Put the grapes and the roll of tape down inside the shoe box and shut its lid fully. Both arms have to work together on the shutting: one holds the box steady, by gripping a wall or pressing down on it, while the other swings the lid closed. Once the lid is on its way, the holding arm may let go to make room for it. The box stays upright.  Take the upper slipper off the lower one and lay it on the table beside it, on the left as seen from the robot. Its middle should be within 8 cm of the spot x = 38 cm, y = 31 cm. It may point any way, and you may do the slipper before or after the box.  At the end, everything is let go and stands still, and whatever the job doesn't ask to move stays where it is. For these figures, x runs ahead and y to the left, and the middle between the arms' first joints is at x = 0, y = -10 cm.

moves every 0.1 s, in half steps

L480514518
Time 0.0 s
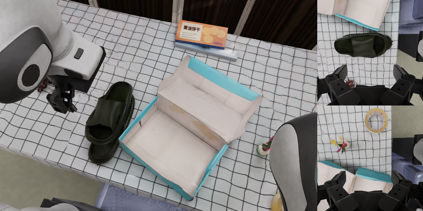C567 R572642272497600498464497407085e532556162 L454641314502600501467501406085e414557202

L462528536
L444542551
L432556561
L429564564
L431564564
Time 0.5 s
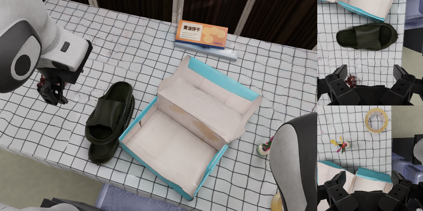C567 R572642272497600498464497407085e532556162 L446646321502600502468502405085e415555207

L433564563
L433562565497502503500
L434560567
L434560569
L434562569
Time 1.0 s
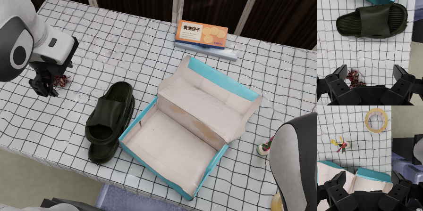C567 R572642272497600498464497407085e532556162 L434657332502600501469502405085e418551221

L434562569
L434566567
L432568567497502503500
L434570567
L436572566
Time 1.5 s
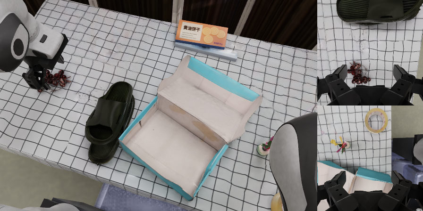C567 R572642272497600498464497407085e532556162 L423667342502600501469502405085e421549236

L438574566
L442574565
L441578563498500501500
L441580563
L443580562
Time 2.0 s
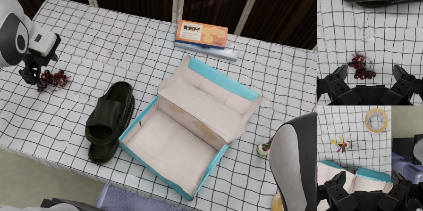C567 R572642272497600498464497407085e532556162 L413678351501600501470501405085e423551253

L443582562
L443584562
L444580560
L457564548
L462556542
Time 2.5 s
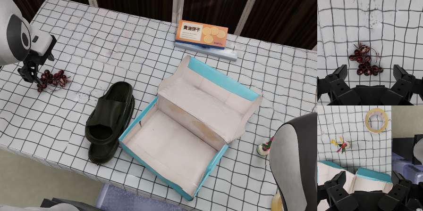C567 R572642272497600498464497407085e532556162 L405689359501600500470500405085e424555268

L469548538
L473544535
L473540531
L479536527
L482532524
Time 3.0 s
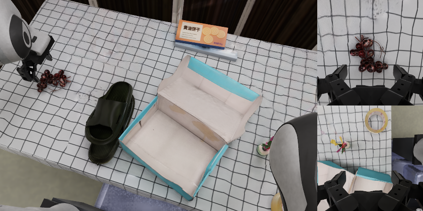C567 R572642272497600498464497407085e532556162 L400696363500600500470500405085e425559276

L486530523
L488528522
L488528522502500499500
L489528520
L492524517
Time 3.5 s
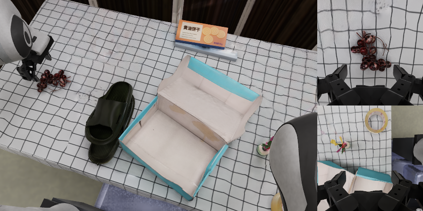C567 R572642272497600498464497407085e532556162 L398698365500600500470500405085e425561280

L493520512
L495516512
L496514509
L496512509
L498512509
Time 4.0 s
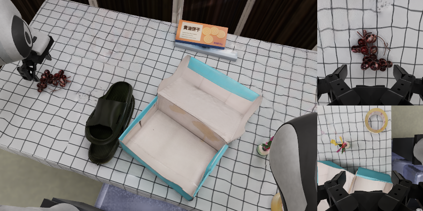C567 R572642272497600498464497407085e532556162 L397699366500600500470500405085e424562281

L498512507
L497510505
L499506504
hold
hold
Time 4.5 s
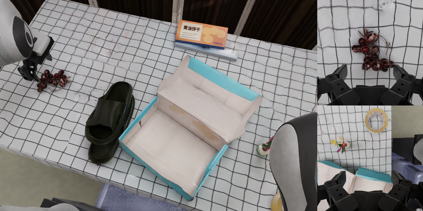C567 R572642272497600498464497407085e532556162 L397701367500600500470500405085e424563282

hold
hold
hold
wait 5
L498500494498484501487
L494502493498470501487
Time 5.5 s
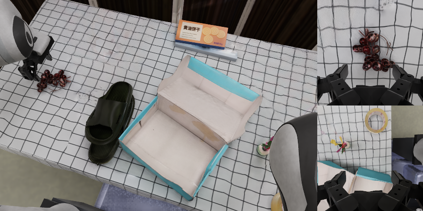C567 R572642272497600498464497407085e532556162 L397701367500600501472501404078e424563282

L491504490498456501490
L488504489498450501500
L490508486498446501500
L491510484498446501500
L493512483497446503500
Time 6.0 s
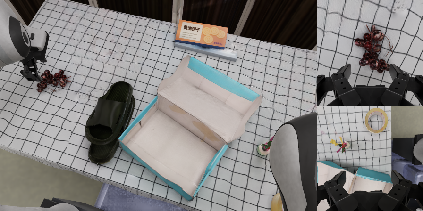C567 R572642272497600498464497407085e532556162 L395701366502600501502501400072e424563282

L494512485497444503500
L494512487499444502500
L492512488499444502500
L492514488499444502500
L490514488499444504500
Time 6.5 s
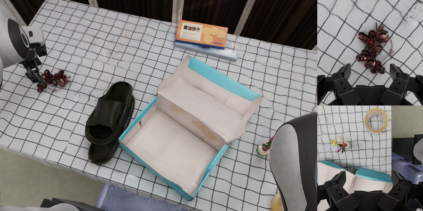C567 R572642272497600498464497407085e532556162 L393702365502600500535500406072e425563283

L491516490499446504500
L493516491499446504500
L491528490499450504500
L488540489499456504500
L490562488499470504500
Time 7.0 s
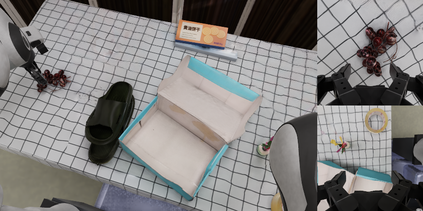C567 R572642272497600498464497407085e532556162 L392706364502600501560500420072e426565285

L491580490497480505500
L496578493497488505500
L499572498499494502500
L499546504499496502460
L496524509501498502460
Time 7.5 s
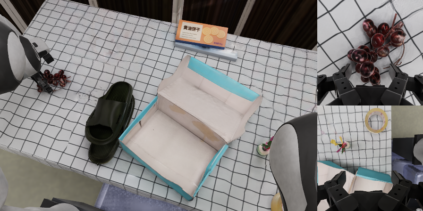C567 R572642272497600498464497407085e532556162 L392717361500600500565500424065e427570292

L495508512501498502460
L498504509500498500460
L501508504500500500460
L502512501498500501460
L502514501498500501462
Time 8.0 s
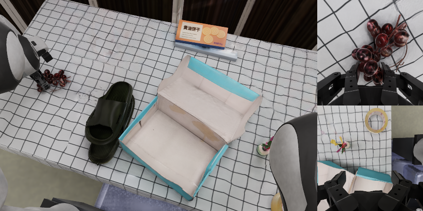C567 R572642272497600498464497407085e532556162 L391716362500600501565500424037e427570292

L502512501498500501463
L504466501498500501463
L506418498
L514372490
L524336481
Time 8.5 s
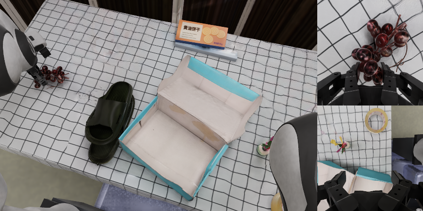C567 R572642272497600498464497407085e532556162 L391708364499600501564501423037e427567287

L536322467
L534368459
L539374447
L527422451
L519454457496496499490
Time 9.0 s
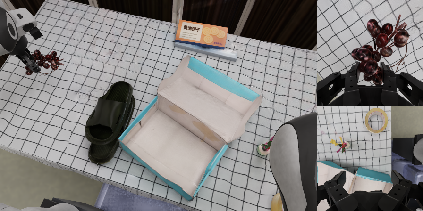C567 R572642272497600498464497407085e532556162 L395686363500600502564502423037e426556270

L513478465
L508494469494496502490
L504498472494496502490
L504496476
L503492482
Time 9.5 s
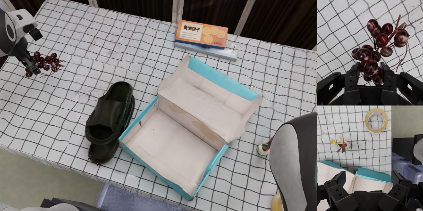C567 R572642272497600498464497407085e532556162 L396684360499600501565501424037e425554267

L503492489
L502492493
L501496498
hold
hold
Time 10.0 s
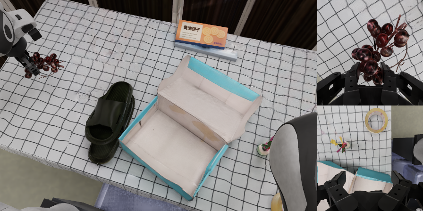C567 R572642272497600498464497407085e532556162 L397683358500600500566500425037e424554265

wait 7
L524496491500512500490
L552490479500522500490
L576482468500532500490
L567480472501526498490
L572474467503526495490
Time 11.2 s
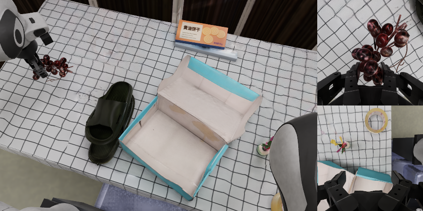C567 R572642272497600498464497407085e532556162 L405682356498600499555500417037e424552261

L572472463503528495490
L583470455501534496490
L564474463501526496490
L568476462503528495490
L569476459503532497490
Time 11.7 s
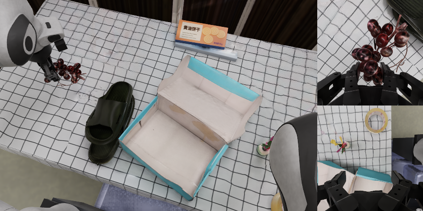C567 R572642272497600498464497407085e532556162 L417679351499600499543500410037e423550254

L581478456501536498490
L564480463501528498490
L567482464501530496490
L568484462501532498490
L579484456501538498490
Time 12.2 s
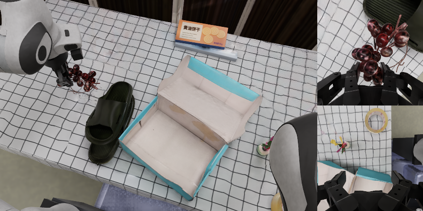C567 R572642272497600498464497407085e532556162 L431677345499600499525500403037e422549247

L560486464501530498490
L564488463501530498490
L566490462501534498490
L577492457501538498490
L561492466501530498490
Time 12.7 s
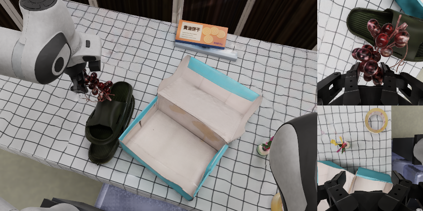C567 R572642272497600498464497407085e532556162 L445676338499600500506500400037e421549243

L563492465501530498490
L567492464501532498490
L576492461501538498490
L560492468501530498490
L563492467501530498490
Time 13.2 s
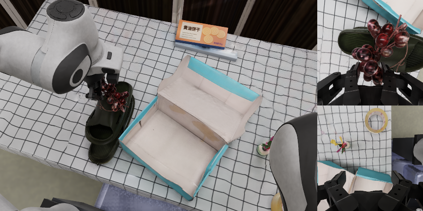C567 R572642272497600498464497407085e532556162 L458676333498600500489500401037e422549241

L567494464501532496490
L578494461501536496490
L560494468501528496490
L565494467499530496490
L571494465498532494490
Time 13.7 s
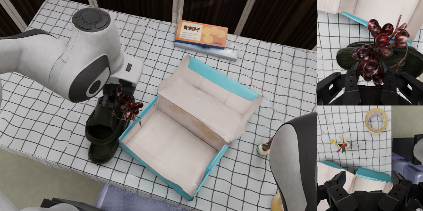C567 R572642272497600498464497407085e532556162 L470676327498600501471500404037e423549240

L583494462498536494490
L564494469498528494490
L568496470499528496490
L573498471499530496490
L584500467499536496490
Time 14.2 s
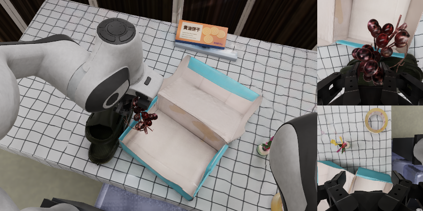C567 R572642272497600498464497407085e532556162 L482676320498600501454500411037e425549240

L569500478499528496490
L568520483499526496490
L567538487497526497490
L573554485497528497490
L562576492499522496490
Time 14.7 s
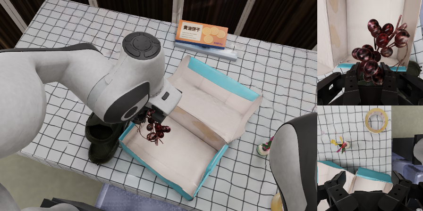C567 R572642272497600498464497407085e532556162 L492678315498600500442499419037e428549242

L549592498499514496490
L535604505499508496490
L523580508499506496490
L517582510
L516584512501504496490
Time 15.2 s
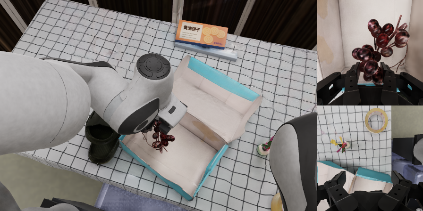C567 R572642272497600498464497407085e532556162 L497695313498600500438499422037e441552252

L516592512500502494490
L515576510
L513582511
L514586513
L515580515
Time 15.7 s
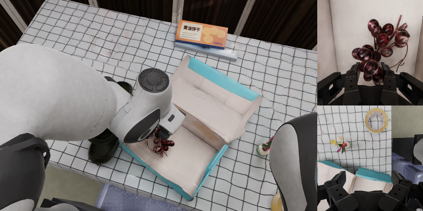C567 R572642272497600498464497407085e532556162 L497709312499600499438499422037e451556260

L513574515
L511550518501504496522
L511530518501504496522
L514512519503502495522
L513504517503502495516
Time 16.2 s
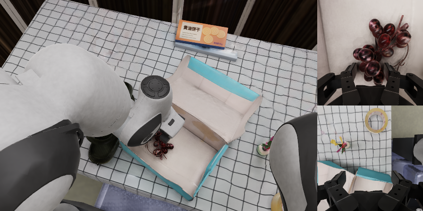C567 R572642272497600498464497407085e532556162 L497716312498600499437498422055e457560265

L513502515503502495508
L510504514
L507474510
L504446507
L501416504
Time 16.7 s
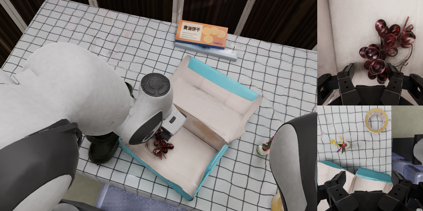C567 R572642272497600498464497407085e532556162 L499715315500600501437500422059e456560265

L497422497
L492408494496500501500
L485400492493500504500
L483400490491498507500
L481400491481494514500
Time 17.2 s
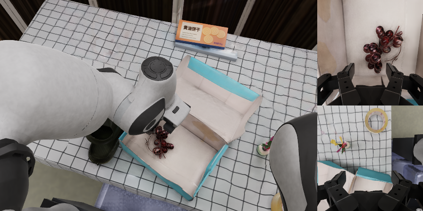C567 R572642272497600498464497407085e532556162 L501699315500600497437498422059e447554257

L479402493470490519500
L475408499461488524500
L475412507457484525500
L467422516453484526488
L460434526451484526488
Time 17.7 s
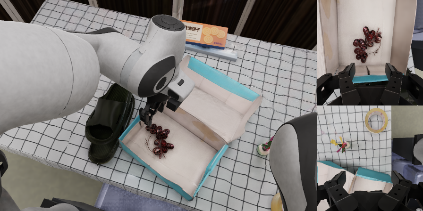C567 R572642272497600498464497407085e533556162 L496683315488596473445471422052e443553256

R513526494500490500500 L457456533455486525490
R526554488500480500500 L457476537459486524500
R535574484502472499500 L460488534462488521500
R543592482502468499462 L461494532462490521500
R544598479502464499462 L459492532462490521500
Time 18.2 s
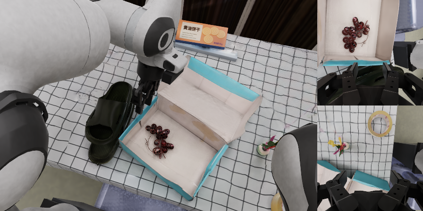C567 R577651270497600498476497403077e534556164 L489678321480585451456447427047e449558267

R542594480501464498465 L461490532464490521500
R541592482501464498475 L460488536464490521500
R541592482501464498485 L460486536464490521500
R541590482502464499494 L460486536466490520500
R543592482502464499500 L461488538466490520500
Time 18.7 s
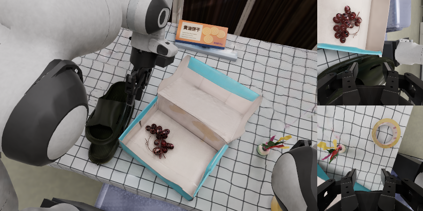C567 R584667267498600498497498400047e539553169 L481678326476571434467430437047e454567279

R544594481502464499500 L459488539464490521500
R543592482499466498500 L460488536464490521500
R544594479499464498500 L459492537464490521500
R544594479499464498500 L459496537466490520500
R543590482499466498500 L462498536468490520500
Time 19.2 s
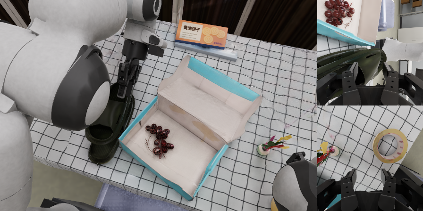C567 R590682263498600499518499402047e545550180 L474679331474553419478415452047e457579292

R533570484499474498500 L473494529475492515500
R530560487499478498500 L478496525479494514500
R526552490499480498500 L481496520483496513500
R523546491501480498500 L482494516485498513500
R520542490501482498500 L483494513487498512500
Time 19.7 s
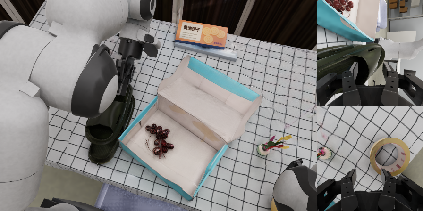C567 R595691261499600499529499404047e550549190 L470682334475542413484410461047e458590300

R515538494499484498500 L485492513489498512500
R511534495499486498500 L485490513491498511500
R509530495499488498500 L484486511491498511500
R510528497502488499500 L484486511493498510500
R512528497502490499500 L484484511493498510500
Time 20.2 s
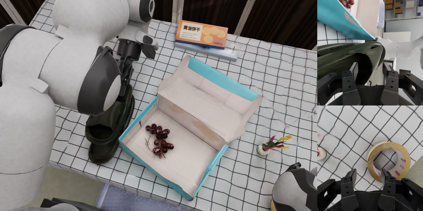C567 R597695260499600498535499406047e553549195 L468685335475538411486408464047e458595302

R510526497502490499500 L486484510493498510500
R506520498500494500500 L488482508494498508500
R502514501 L491480507496498507500
R501510504 L493478504496500507500
R502508506 L493476504496500507500
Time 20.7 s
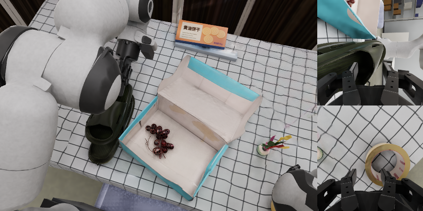C567 R598697259499600498538499407047e554549197 L467685336475536410487407466047e457597304

R502506506 L495476504496500507500
R503506503 L495480504498500507500
R502506501 L497488503500500506500
R502504501 L498494501
hold
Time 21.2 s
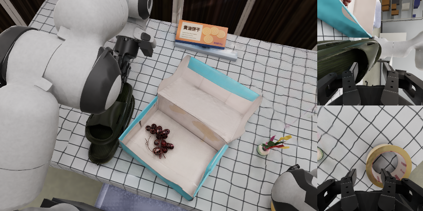C567 R598698260499600499539499408047e555549199 L467682336475534409489406468047e458597304

hold
hold
hold
hold
hold
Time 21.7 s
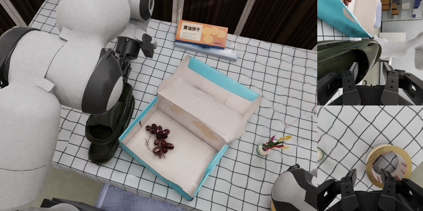C567 R598699260499600499539499408047e555549200 L467683336474534410490406468047e458597304

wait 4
R498526499 L492506473
R499554496 L486512444
R498576494 L480520423
R499590490 L477524411
R501582489495498497500 L478518417
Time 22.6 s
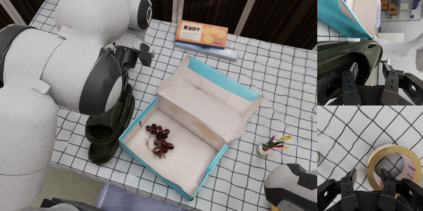C567 R598707260498600501537502407047e557551210 L465686328474532409492405470047e458594302

R502572493495496497500 L479512427505500496500
R502546499495496497460 L485504448505500496460
R505526503498496499460 L490500465507500496460
R507512504498498499460 L493498477507500496460
R507504504500500500466 L496500485507500496465
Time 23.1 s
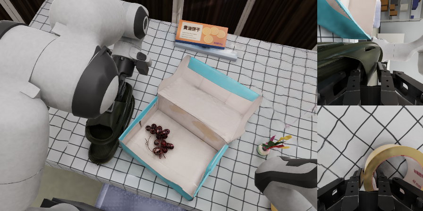C567 R598714259500600499539499408020e559555222 L463687322475532409492405470022e458588299

R505502503500500500476 L496500487505500496474
R502502501500500500484 L497502488506500498483
R501502502500500500484 L498504492506502498490
R501502502500500500484 L500504494504502499491
L500502494502502499492
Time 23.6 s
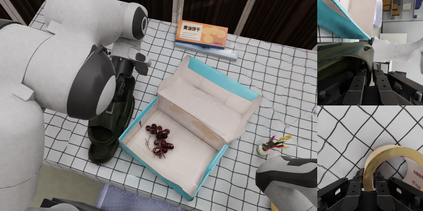C567 R598714259500600499538499408016e559555222 L463687321475534409491406467008e457586297

R500500500 L499502496500500500492
R500470500 L488490501
R498440501 L474480505
R494412502 L463470510
R482420503504504505490 L468472511
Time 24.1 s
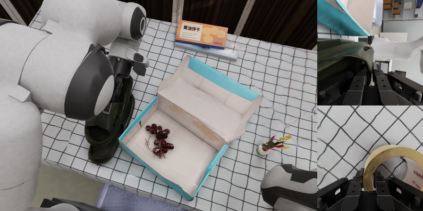C567 R601709260502600497541497409016e558553216 L460686321474535410492406466008e457584296

R472410504504506507490 L470462513
R465404502504506505490 L472452512
R464402498502504506490 L472446510
R469416494501504504490 L477448509494500495492
R473422493501504504490 L479450506493500496493
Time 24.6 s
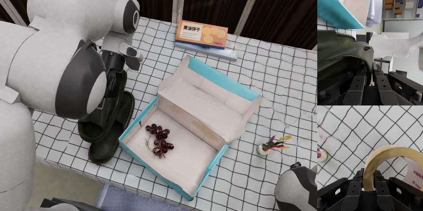C567 R599696262501600499541499409016e555549197 L456682323474537411492407464008e454581295

R474434491 L480454504493500498493
R474442491 L482456503493500498493
R478448490 L484460502493500498493
R480454489e486510423 L487462504493500498493
R484460488e488510431 L487464504493498498493
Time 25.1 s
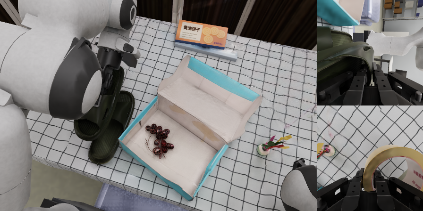C567 R597686263500600500541500409016e551550185 L454677323474537411491407464008e453579294

R487464489 L488466503493498498493
R485468490 L487468504493498498493
R485470492 L487468504493500498493
R485470492 L488468503493500498493
R486476494 L490470503493500498493
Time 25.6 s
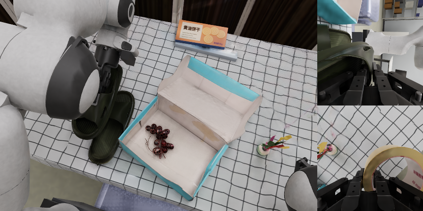C567 R597683263499600500540500409016e550550180 L453676323474537411491407464008e452578293

R488480493 L492472500493500498493
R487484491 L492476500491498498493
R487488491 L492476500491498498493
R487488491 L492478502493498498493
R487490491 L493478504493500498493
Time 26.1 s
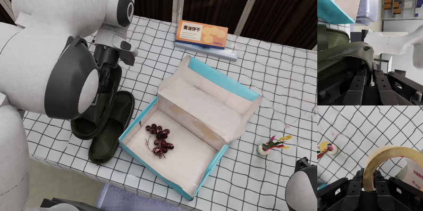C567 R596682262499600499540500408016e550551178 L452674323474536410491407465008e452578293

R490490493 L495482506495500497493
R493492496 L498486507
R497496497 L500492508
L502498506
R499504496 L503502503
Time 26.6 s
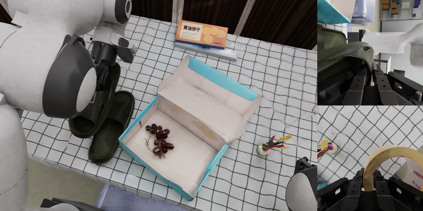C567 R595680262500600499539499408016e549551176 L451672323475535410490406467008e451578293

R499504498 L502504501
R498504499 L502504499
R498504499 L502504499
L502504499
L502504499
L502504499
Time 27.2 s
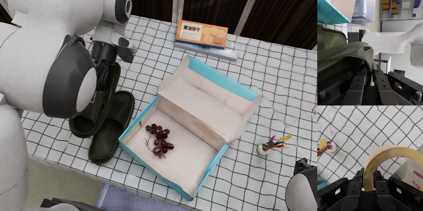C567 R595680261499600498539499408016e550551175 L452672323475535410490406467008e451578293

L502504499
hold
hold
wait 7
R476500517 L471504502
R449498531502498499490 L445510503
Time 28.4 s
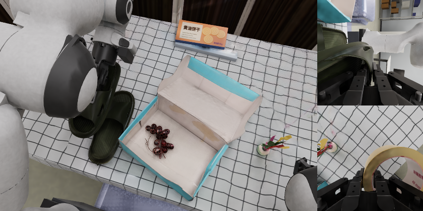C567 R594680262499600498540499408016e550551176 L450672324473534410491406467008e451578294

R425498542502496499490 L422514504501498502493
R431498536 L434514502
R426498538 L429520500504494499493
R422496539501500504490 L427526498505496496493
R413496544501498504490 L418528498506498498493
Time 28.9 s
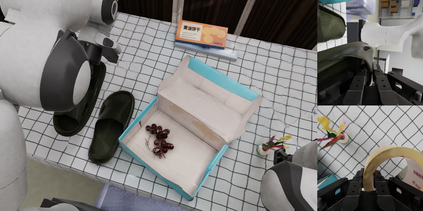C567 R582680269501600499543498410016e550551177 L438674325474533409493406467008e448579296

R429496535 L436524495505498496493
R427498536 L441536496505498496493
R426498538501500504490 L441548498505498496493
R417498545 L435560498506500498493
R434500538 L449552496
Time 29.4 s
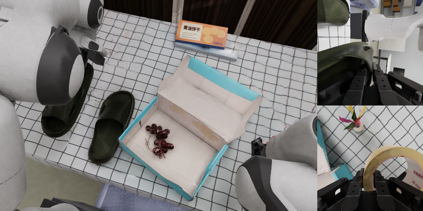C567 R570679275501600500545500411016e550551178 L427679326474535410493406466008e445580297

R432500540499500502490 L459562495
R430500545497498503490 L470572496506498498493
R419500552 L473582499506498498493
R434502544 L479566498
R432502547497500503490 L483560499
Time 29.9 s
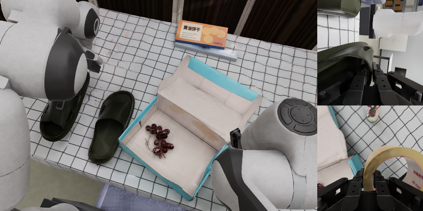C567 R556678282501600500548500412016e550550184 L421691326474535410495406465008e445585302

R426502548497500503490 L488556501
R417502553499498502490 L493558504506498498493
R432502545 L495546506506498498493
R428504546 L497540505505496496493
R424504547497500503490 L499536504505496496493
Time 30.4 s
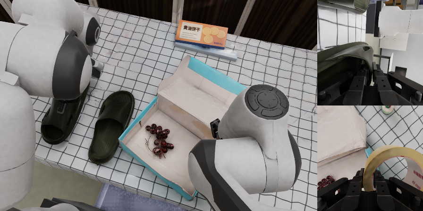C567 R544678289501600500551500414016e548549190 L419698326472535410495406465008e445589304

R415502553 L500536506507496496493
R432504545 L502530506507494496493
R428510546497500503490 L503524503505494496531
R424516547 L505518503505494496531
R413518552 L505514503505494496530
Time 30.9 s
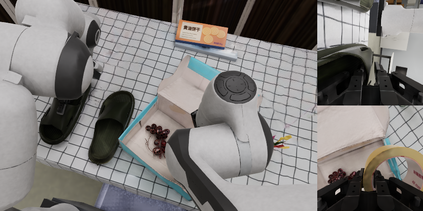C567 R531678296501600501553500415016e546549198 L419701326472535410495406465021e445591305

R429516541 L507514502505494496521
R445544532 L507512502505494496513
R460570526 L505512503505494496500
R467590522495504504490 L504510501503496497500
R472604518494504502490 L502506499
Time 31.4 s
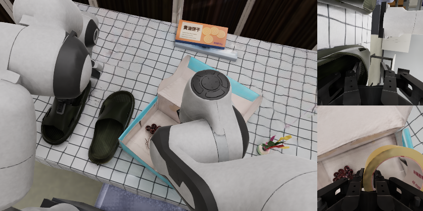C567 R524685300501600501553500415016e542550208 L419702326475537411495407463038e445591305

R477608515494504502490
R481610514
R484582511
R484570511 L510492526
R485562513 L518486555
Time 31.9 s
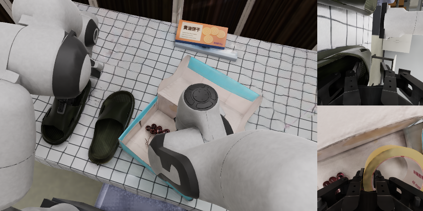C567 R523702300501600499553499415016e538554225 L420702328475538411494408462038e444591306

R485564513 L523480581
R486550510 L519482567
R488546508 L531482564497494503500
R490540507 L544482560495488504500
R490538509 L556478563495484506500
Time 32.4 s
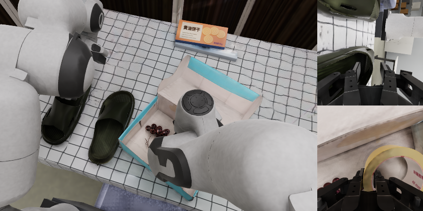C567 R523709301501600499552499415016e536557231 L425699338477540411494408460038e444596308

R490530509499502504523 L570476555498478507500
R490522507499502502523 L580476548500472508500
R490514507499500502522 L583474536500468508500
R491510507499500502514 L584472532498466509540
R493510506499500502505 L585472530498464509540
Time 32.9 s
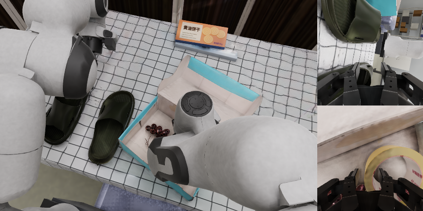C567 R522712301501600499552499415039e535559234 L442695347494542410505410457045e444602311

R493510504 L583472528498466509540
R495510504 L582472526500466508536
R497508503 L584472526500466508527
R499506502 L584470524500466506518
R501472502 L587474521500466506510
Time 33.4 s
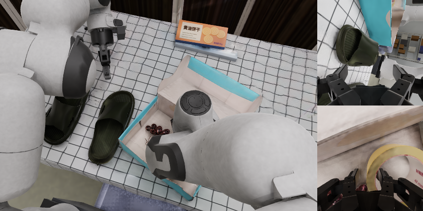C567 R521713302500600499552499415039e535559234 L459692352514545412518411457084e443603311

R502440499 L590476518500466508500
R501414498 L587480514500466508500
R506394486498498501500 L591488511502466508500
R510384476498496501500 L593494506505466509500
R514384469498494499500 L591498499505466509500
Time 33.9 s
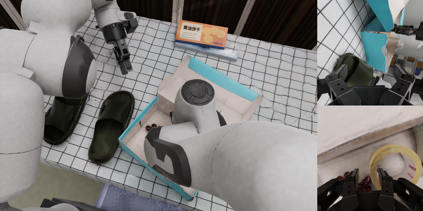C567 R520701304499600500553500415039e537555226 L477691357532547418530413461085e444602310

R527406440498484499500 L593500492505466509500
R538430414497476497500 L596500487503464510500
R545450397497470497500 L592498486503466510500
R552468385497468497500 L592498486503464510500
R554478383499466496500 L591500484505464509500
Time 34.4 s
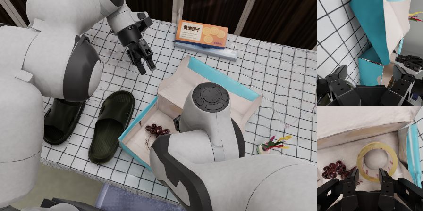C567 R524691294498600499565501424039e542550210 L495693359547551428541415467085e448597307

R550482386499468496500 L585500484504466507500
R539484410499476496500 L559496481502476506500
R534486422501480498500 L546500472501486504500
R531486433501482498500 L535504469501492504500
R530488437501482498500 L532506468
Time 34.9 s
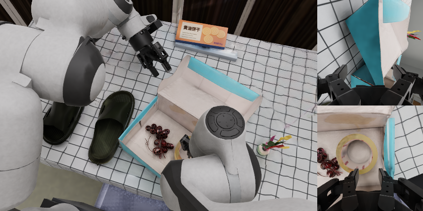C567 R529691281499600499575500434039e545549198 L506695358555553436547417471085e451592304

R527490442501484498500 L530506468
R523490450501488498500 L527504471
R520492455499490498500 L524502474
R519492459499490498500 L519500478
R520492461499490498500 L517500479
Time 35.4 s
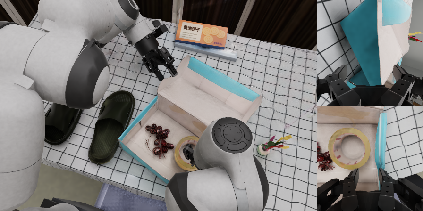C567 R531690276499600499580500440039e547549193 L511698355555553436547417471085e453592303

R520494461499492498500 L517500479
R520494461499492498500 L517500479
R517494466499494498500 L513498482
R515492471 L508498483
R514492475 L504496486
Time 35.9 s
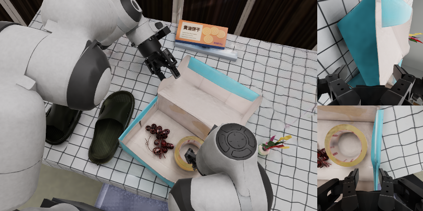C567 R532690274499600499582501442039e548549189 L513698354555553436547417471085e454592303

R512494478 L502496487
R512494478 L502494487
R512496478 L502494487
R511496480 L502494487
R506494486 L502494491
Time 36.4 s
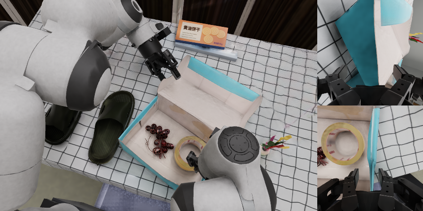C567 R534690272500600499583500444039e549549187 L514698353555554436548417471085e454591302

R502496493 L500496494
hold
hold
L497502503
L497502503
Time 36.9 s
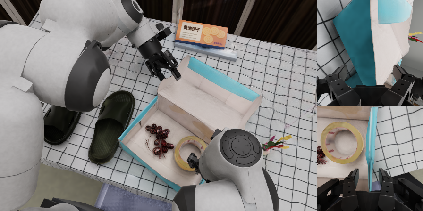C567 R534689271500600499583500444039e549549185 L514697352555554436548417471085e454590301

L499502502
hold
hold
hold
hold
hold
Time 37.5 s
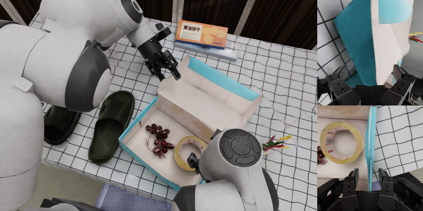C567 R534689271500600499582500443039e549549185 L513697352555554436549417471085e454590301

hold
hold
R499498504
R499498504
hold
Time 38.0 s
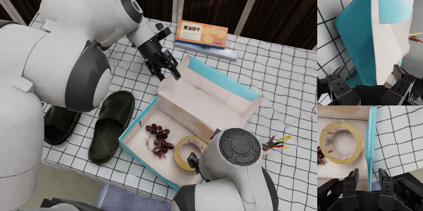C567 R534690271500600499582499443039e549549186 L513698352555554436549417471085e454590301

hold
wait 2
R504530501 L502502501
R509560502 L504502501
R509558504 L504502501
R508560500 L506502500
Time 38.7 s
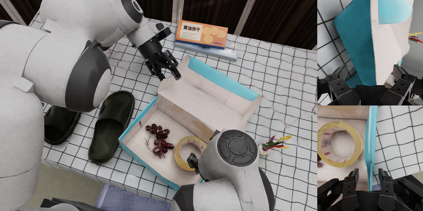C567 R534694271500600499582499443039e548549191 L514697352555554436548417471085e454590301

R506554500 L509502502
R505534503502498499461 L509502502
R503520503502498501461 L509500502
R502506506502498501465 L508500500
R500500508504498501475 L508500500
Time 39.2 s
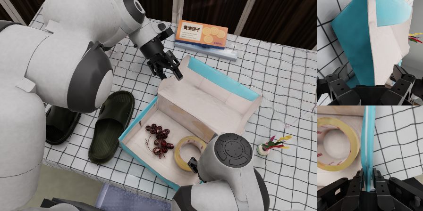C567 R535700270501600497582497442014e546549201 L515698352555554436548417471085e455590301

R500494508504498501484 L511504495
R500492506504498501488 L514508490
R506490505504498501488 L520512482
R511490503504498501488 L524516476
R515490502 L529518471
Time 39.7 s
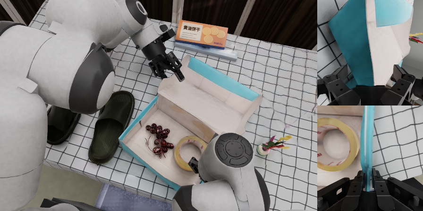C567 R536700270501600497582497442012e546549201 L517699351554554436548417470085e456591301

R518490499 L530520466
R515494500 L530502468507506490500
R511498501 L528484473519514478500
R508498500 L521466477527520469500
R506498500505496503490 L515452481532522466500
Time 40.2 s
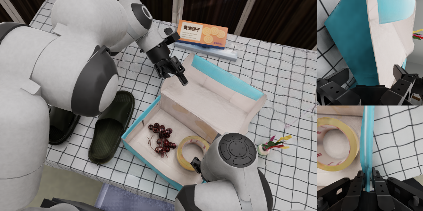C567 R537700270501600497581497441012e546549200 L521700350554556437539417460085e457590300

R504498501505496503490 L509442481536522465500
R504498501505494503490 L504436478535522463500
R502498499505494503490 L499434473535524463500
R502498499505494503490 L495436468535524463500
R502498499504494501490 L493440460535526463500
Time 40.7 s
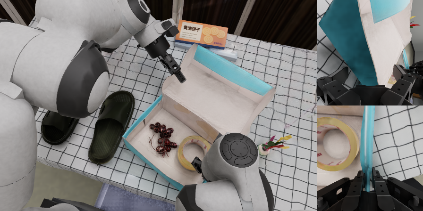C567 R538700270501600497580497441012e547549200 L521693351557558442517422439085e455584297

R500498500504494501490 L491442455538526464500
R500498500504494501490 L488444449538528464500
R500498500502494501490 L486446446536528465500
L484448438536528467500
L481452435536528467500
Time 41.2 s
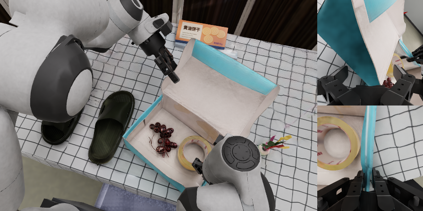C567 R538700270500600499582499443012e547549200 L517685350561559447489441420085e450575292

L480456429536530467500
R499496502 L478458425536530467500
R497496505 L480464424533528470500
R497496505 L480470424530526473500
R497496505500502500522 L485478432523520479500
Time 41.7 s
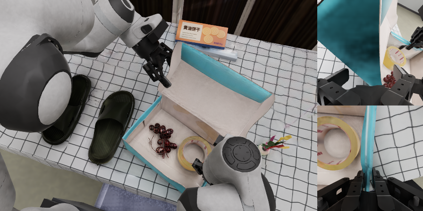C567 R538700270500600499583499444013e547549199 L514679344563559450466463413085e446568286

R497496505500502500522 L487484439518516484500
R496476501500502500521 L490488451513510488500
R496458495500504500512 L490490457512508490500
R514440477496514501500 L491492463510506493500
R533428463494524500500 L490494463509506493500
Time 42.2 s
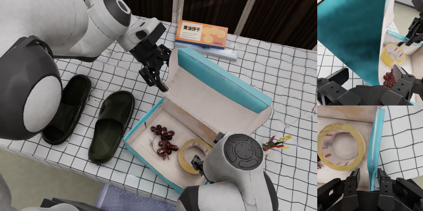C567 R538695271500600499583500444034e548549193 L512678341564559451459472413085e445566283

R533442463494524500500 L493496467507506496500
R554460455492530500500 L493496467507506496500
R572480446486534502500 L491496467507506496500
R588492437482538501500 L491496467507506496500
R574498446484532501500 L491496467507504496500
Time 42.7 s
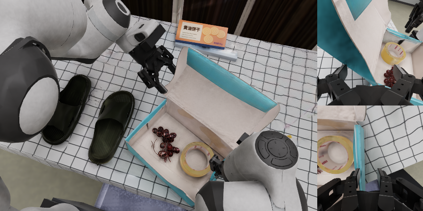C567 R548687267497600496573499432034e550551178 L512678339564559451456475414085e444565282

R575492451485532500500 L487494468510506493500
R579484456487532498500 L482492468512508492500
R590476458487536498500 L481492464516510489500
R569478466489530497500 L484492465512508492500
R565464471491530496500 L481494462516510489500
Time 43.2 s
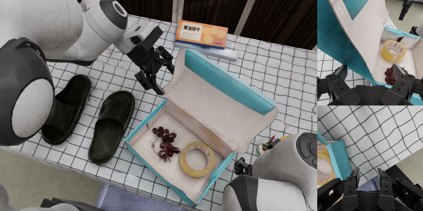C567 R561685263496600493563497422034e548552172 L511677338565559452452482414085e443564280

R561450474491532496500 L478494459519512486500
R568438476491536496500e491518448 L474494453523514485500
R552450479493530496500e496516457 L477496457518512489500
R544442481493528496500 L476498453519512488500
R538434479491526496500 L474502451523516485500
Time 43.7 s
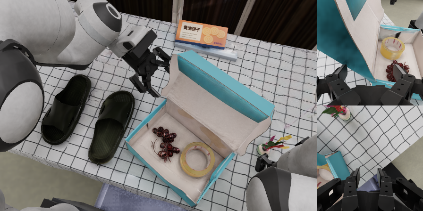C567 R570674262496600492551495414034e546555164 L508676336567559454445497417085e441562278

R538420481491526496500 L471504448527518484500
R532440480493522496500 L475504451519514488500
R522464481493518498500 L472508446523516487500
R512488478491514498500 L469512442530522483500
R506502477489512499500 L465518437538526479500
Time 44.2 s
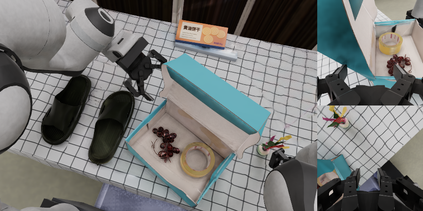C567 R574665262496600493545496411034e545557159 L504676334569558456438516423085e439559275

R506504477489510499500 L462524432539528476500
R507504479489510499500 L464530431541528476500
R508504483493508498500 L466536431541528476500
R507502490495506497500 L472542433543528477500
R505502494 L477546436543528477500
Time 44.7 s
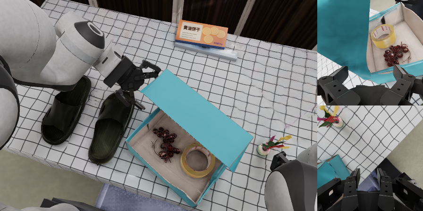C567 R575665260496599490541492409034e545557159 L498681327572557460432545442085e437558273

L474534451531522485500
L468518468519514493500
L459498487512506497500
L450486500508504500500
L446474501506504500500
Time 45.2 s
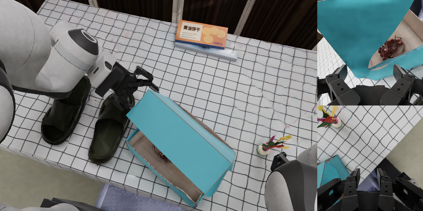C567 R575665259496599489541491409034e545557159 L493684326573557462432553450085e435558272

L448466498504506501500
L455460496502506499500
L463462494500506500500
L468468490
L472474489499506502500
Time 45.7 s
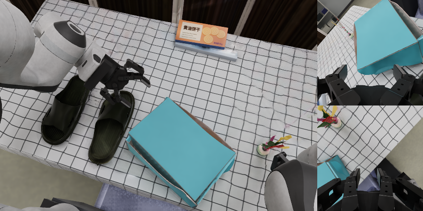C567 R575665259497599489541491409034e545557159 L487679329573558463432555452085e433556270

L475476486499504502500
L475478486
Re512502497 L475476486497504503500
Re512502497 L475478486497504503500
L479480485497504503500
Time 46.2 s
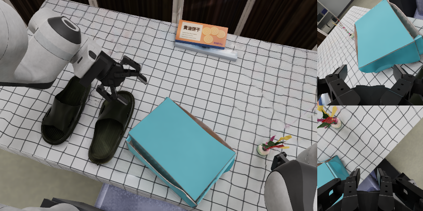C567 R575665259497599489541491409034e545557159 L485677331573558463432556452085e432556269

L482486482495504504500
L486488481495504504500
L488490481495504504500
L488492481497504503500
L488492481
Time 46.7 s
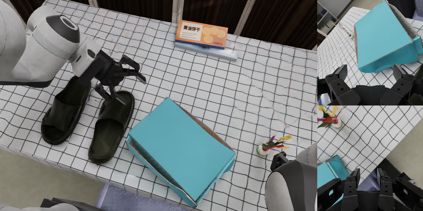C567 R575665260497599489541491409034e546557159 L484676330572558462431555452085e432556269

L489492484
L492494488
L497496488
L499500490
L502502493
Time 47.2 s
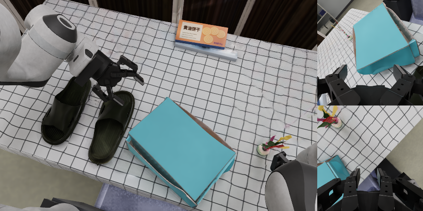C567 R575665260497599489541491409034e546557159 L483675329571558461430554453085e431555267

L503502497
hold
hold
L499502504
L499502504
L499502504
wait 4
R491528505504494507500
R480556510508490512500
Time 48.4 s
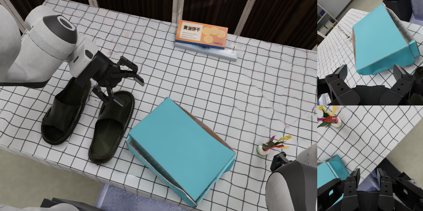C567 R574666259496599489541492409034e547557159 L483675328571558461430554453085e431555267

R471584517512486519500
R477572515511486516500
R476578517511486518500
R474582524514484519500
R468594528517484522500
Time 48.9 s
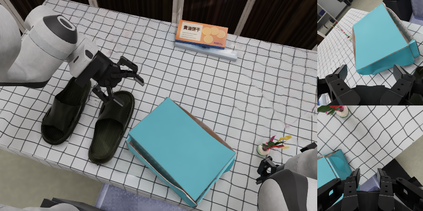C567 R570679261487599495549502413034e552555165 L483675328571558461430554453085e431555267

R477574521511488518500
R480578518510488514500
R481582522512488513500
R480594524513488515500
R474600524509490508500
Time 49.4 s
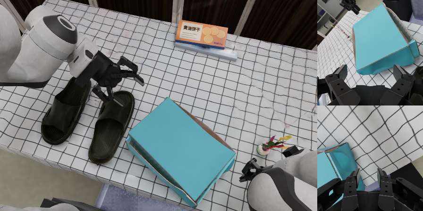C567 R563690264476597500554514417034e558552177 L483675328571558461430554453085e431555267

R476602526504494501500
R489580520500496494500
R499560519499496490500
R507542523499496490500
R506526527502498491500
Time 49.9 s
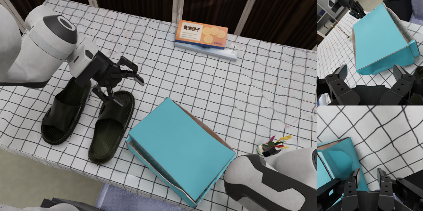C567 R555703266471596500555516418034e559550199 L483675328571558461430554453085e431555267

R506520529504498491500
R504516528504498491500
R499514527504498491500
R497512526504498491500
R495512526504498491500
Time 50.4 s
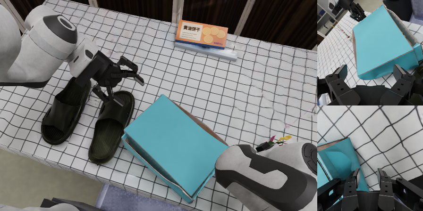C567 R552704270471596500555517418034e556550206 L483675328571558461430554453085e431555267

R502512520502498491500
R508510514502498491500
R536496496502498491500
R561482480502500491500
R568476474502502493500
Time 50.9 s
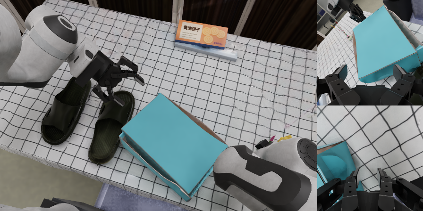C567 R553704271475597499557514419034e555550207 L483675328571558461430554453085e431555267

R563446472504504501500
R552418472505504503500
R543392482507504502500
R537376490509506504500
R531368493509504502500
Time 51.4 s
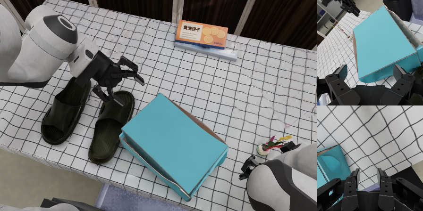C567 R565690266475597498557513419034e560552181 L483675328571558461430554453085e431555267

R532368495509504502500
R524404497506504500500
R516442498
R508476498
R505496496
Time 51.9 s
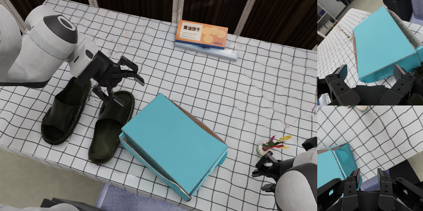C567 R568675265473596502556517419034e558557163 L483675328571558461430554453085e431555267

R506502498
R506502498
R506504498
R506504498
R504504499
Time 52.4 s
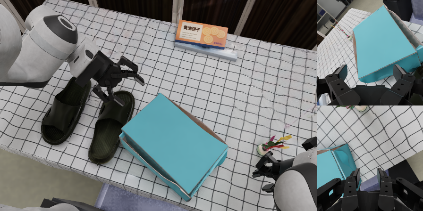C567 R568675265475597501555516418034e557556163 L483675328571558461430554453085e431555267

hold
hold
hold
hold
hold
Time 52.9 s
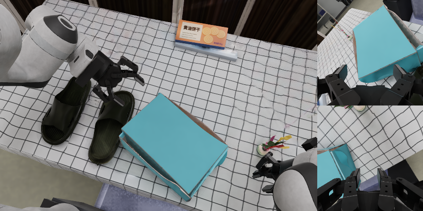C567 R568676265475597501555515418034e557556163 L483675328571558461430554453085e431555267

hold
hold
hold
hold
hold
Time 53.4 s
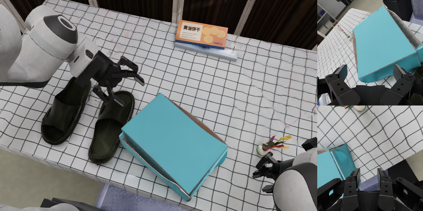C567 R568676265475597501555515418034e557556163 L483675328571558461430554453085e431555267

hold
hold
hold
hold
hold
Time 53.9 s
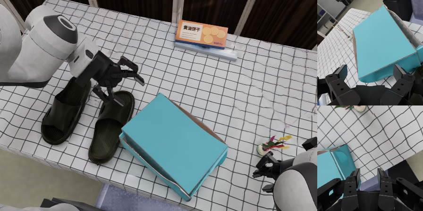C567 R568675265475597501555515418034e557556163 L483675328571558461430554453085e431555267

done
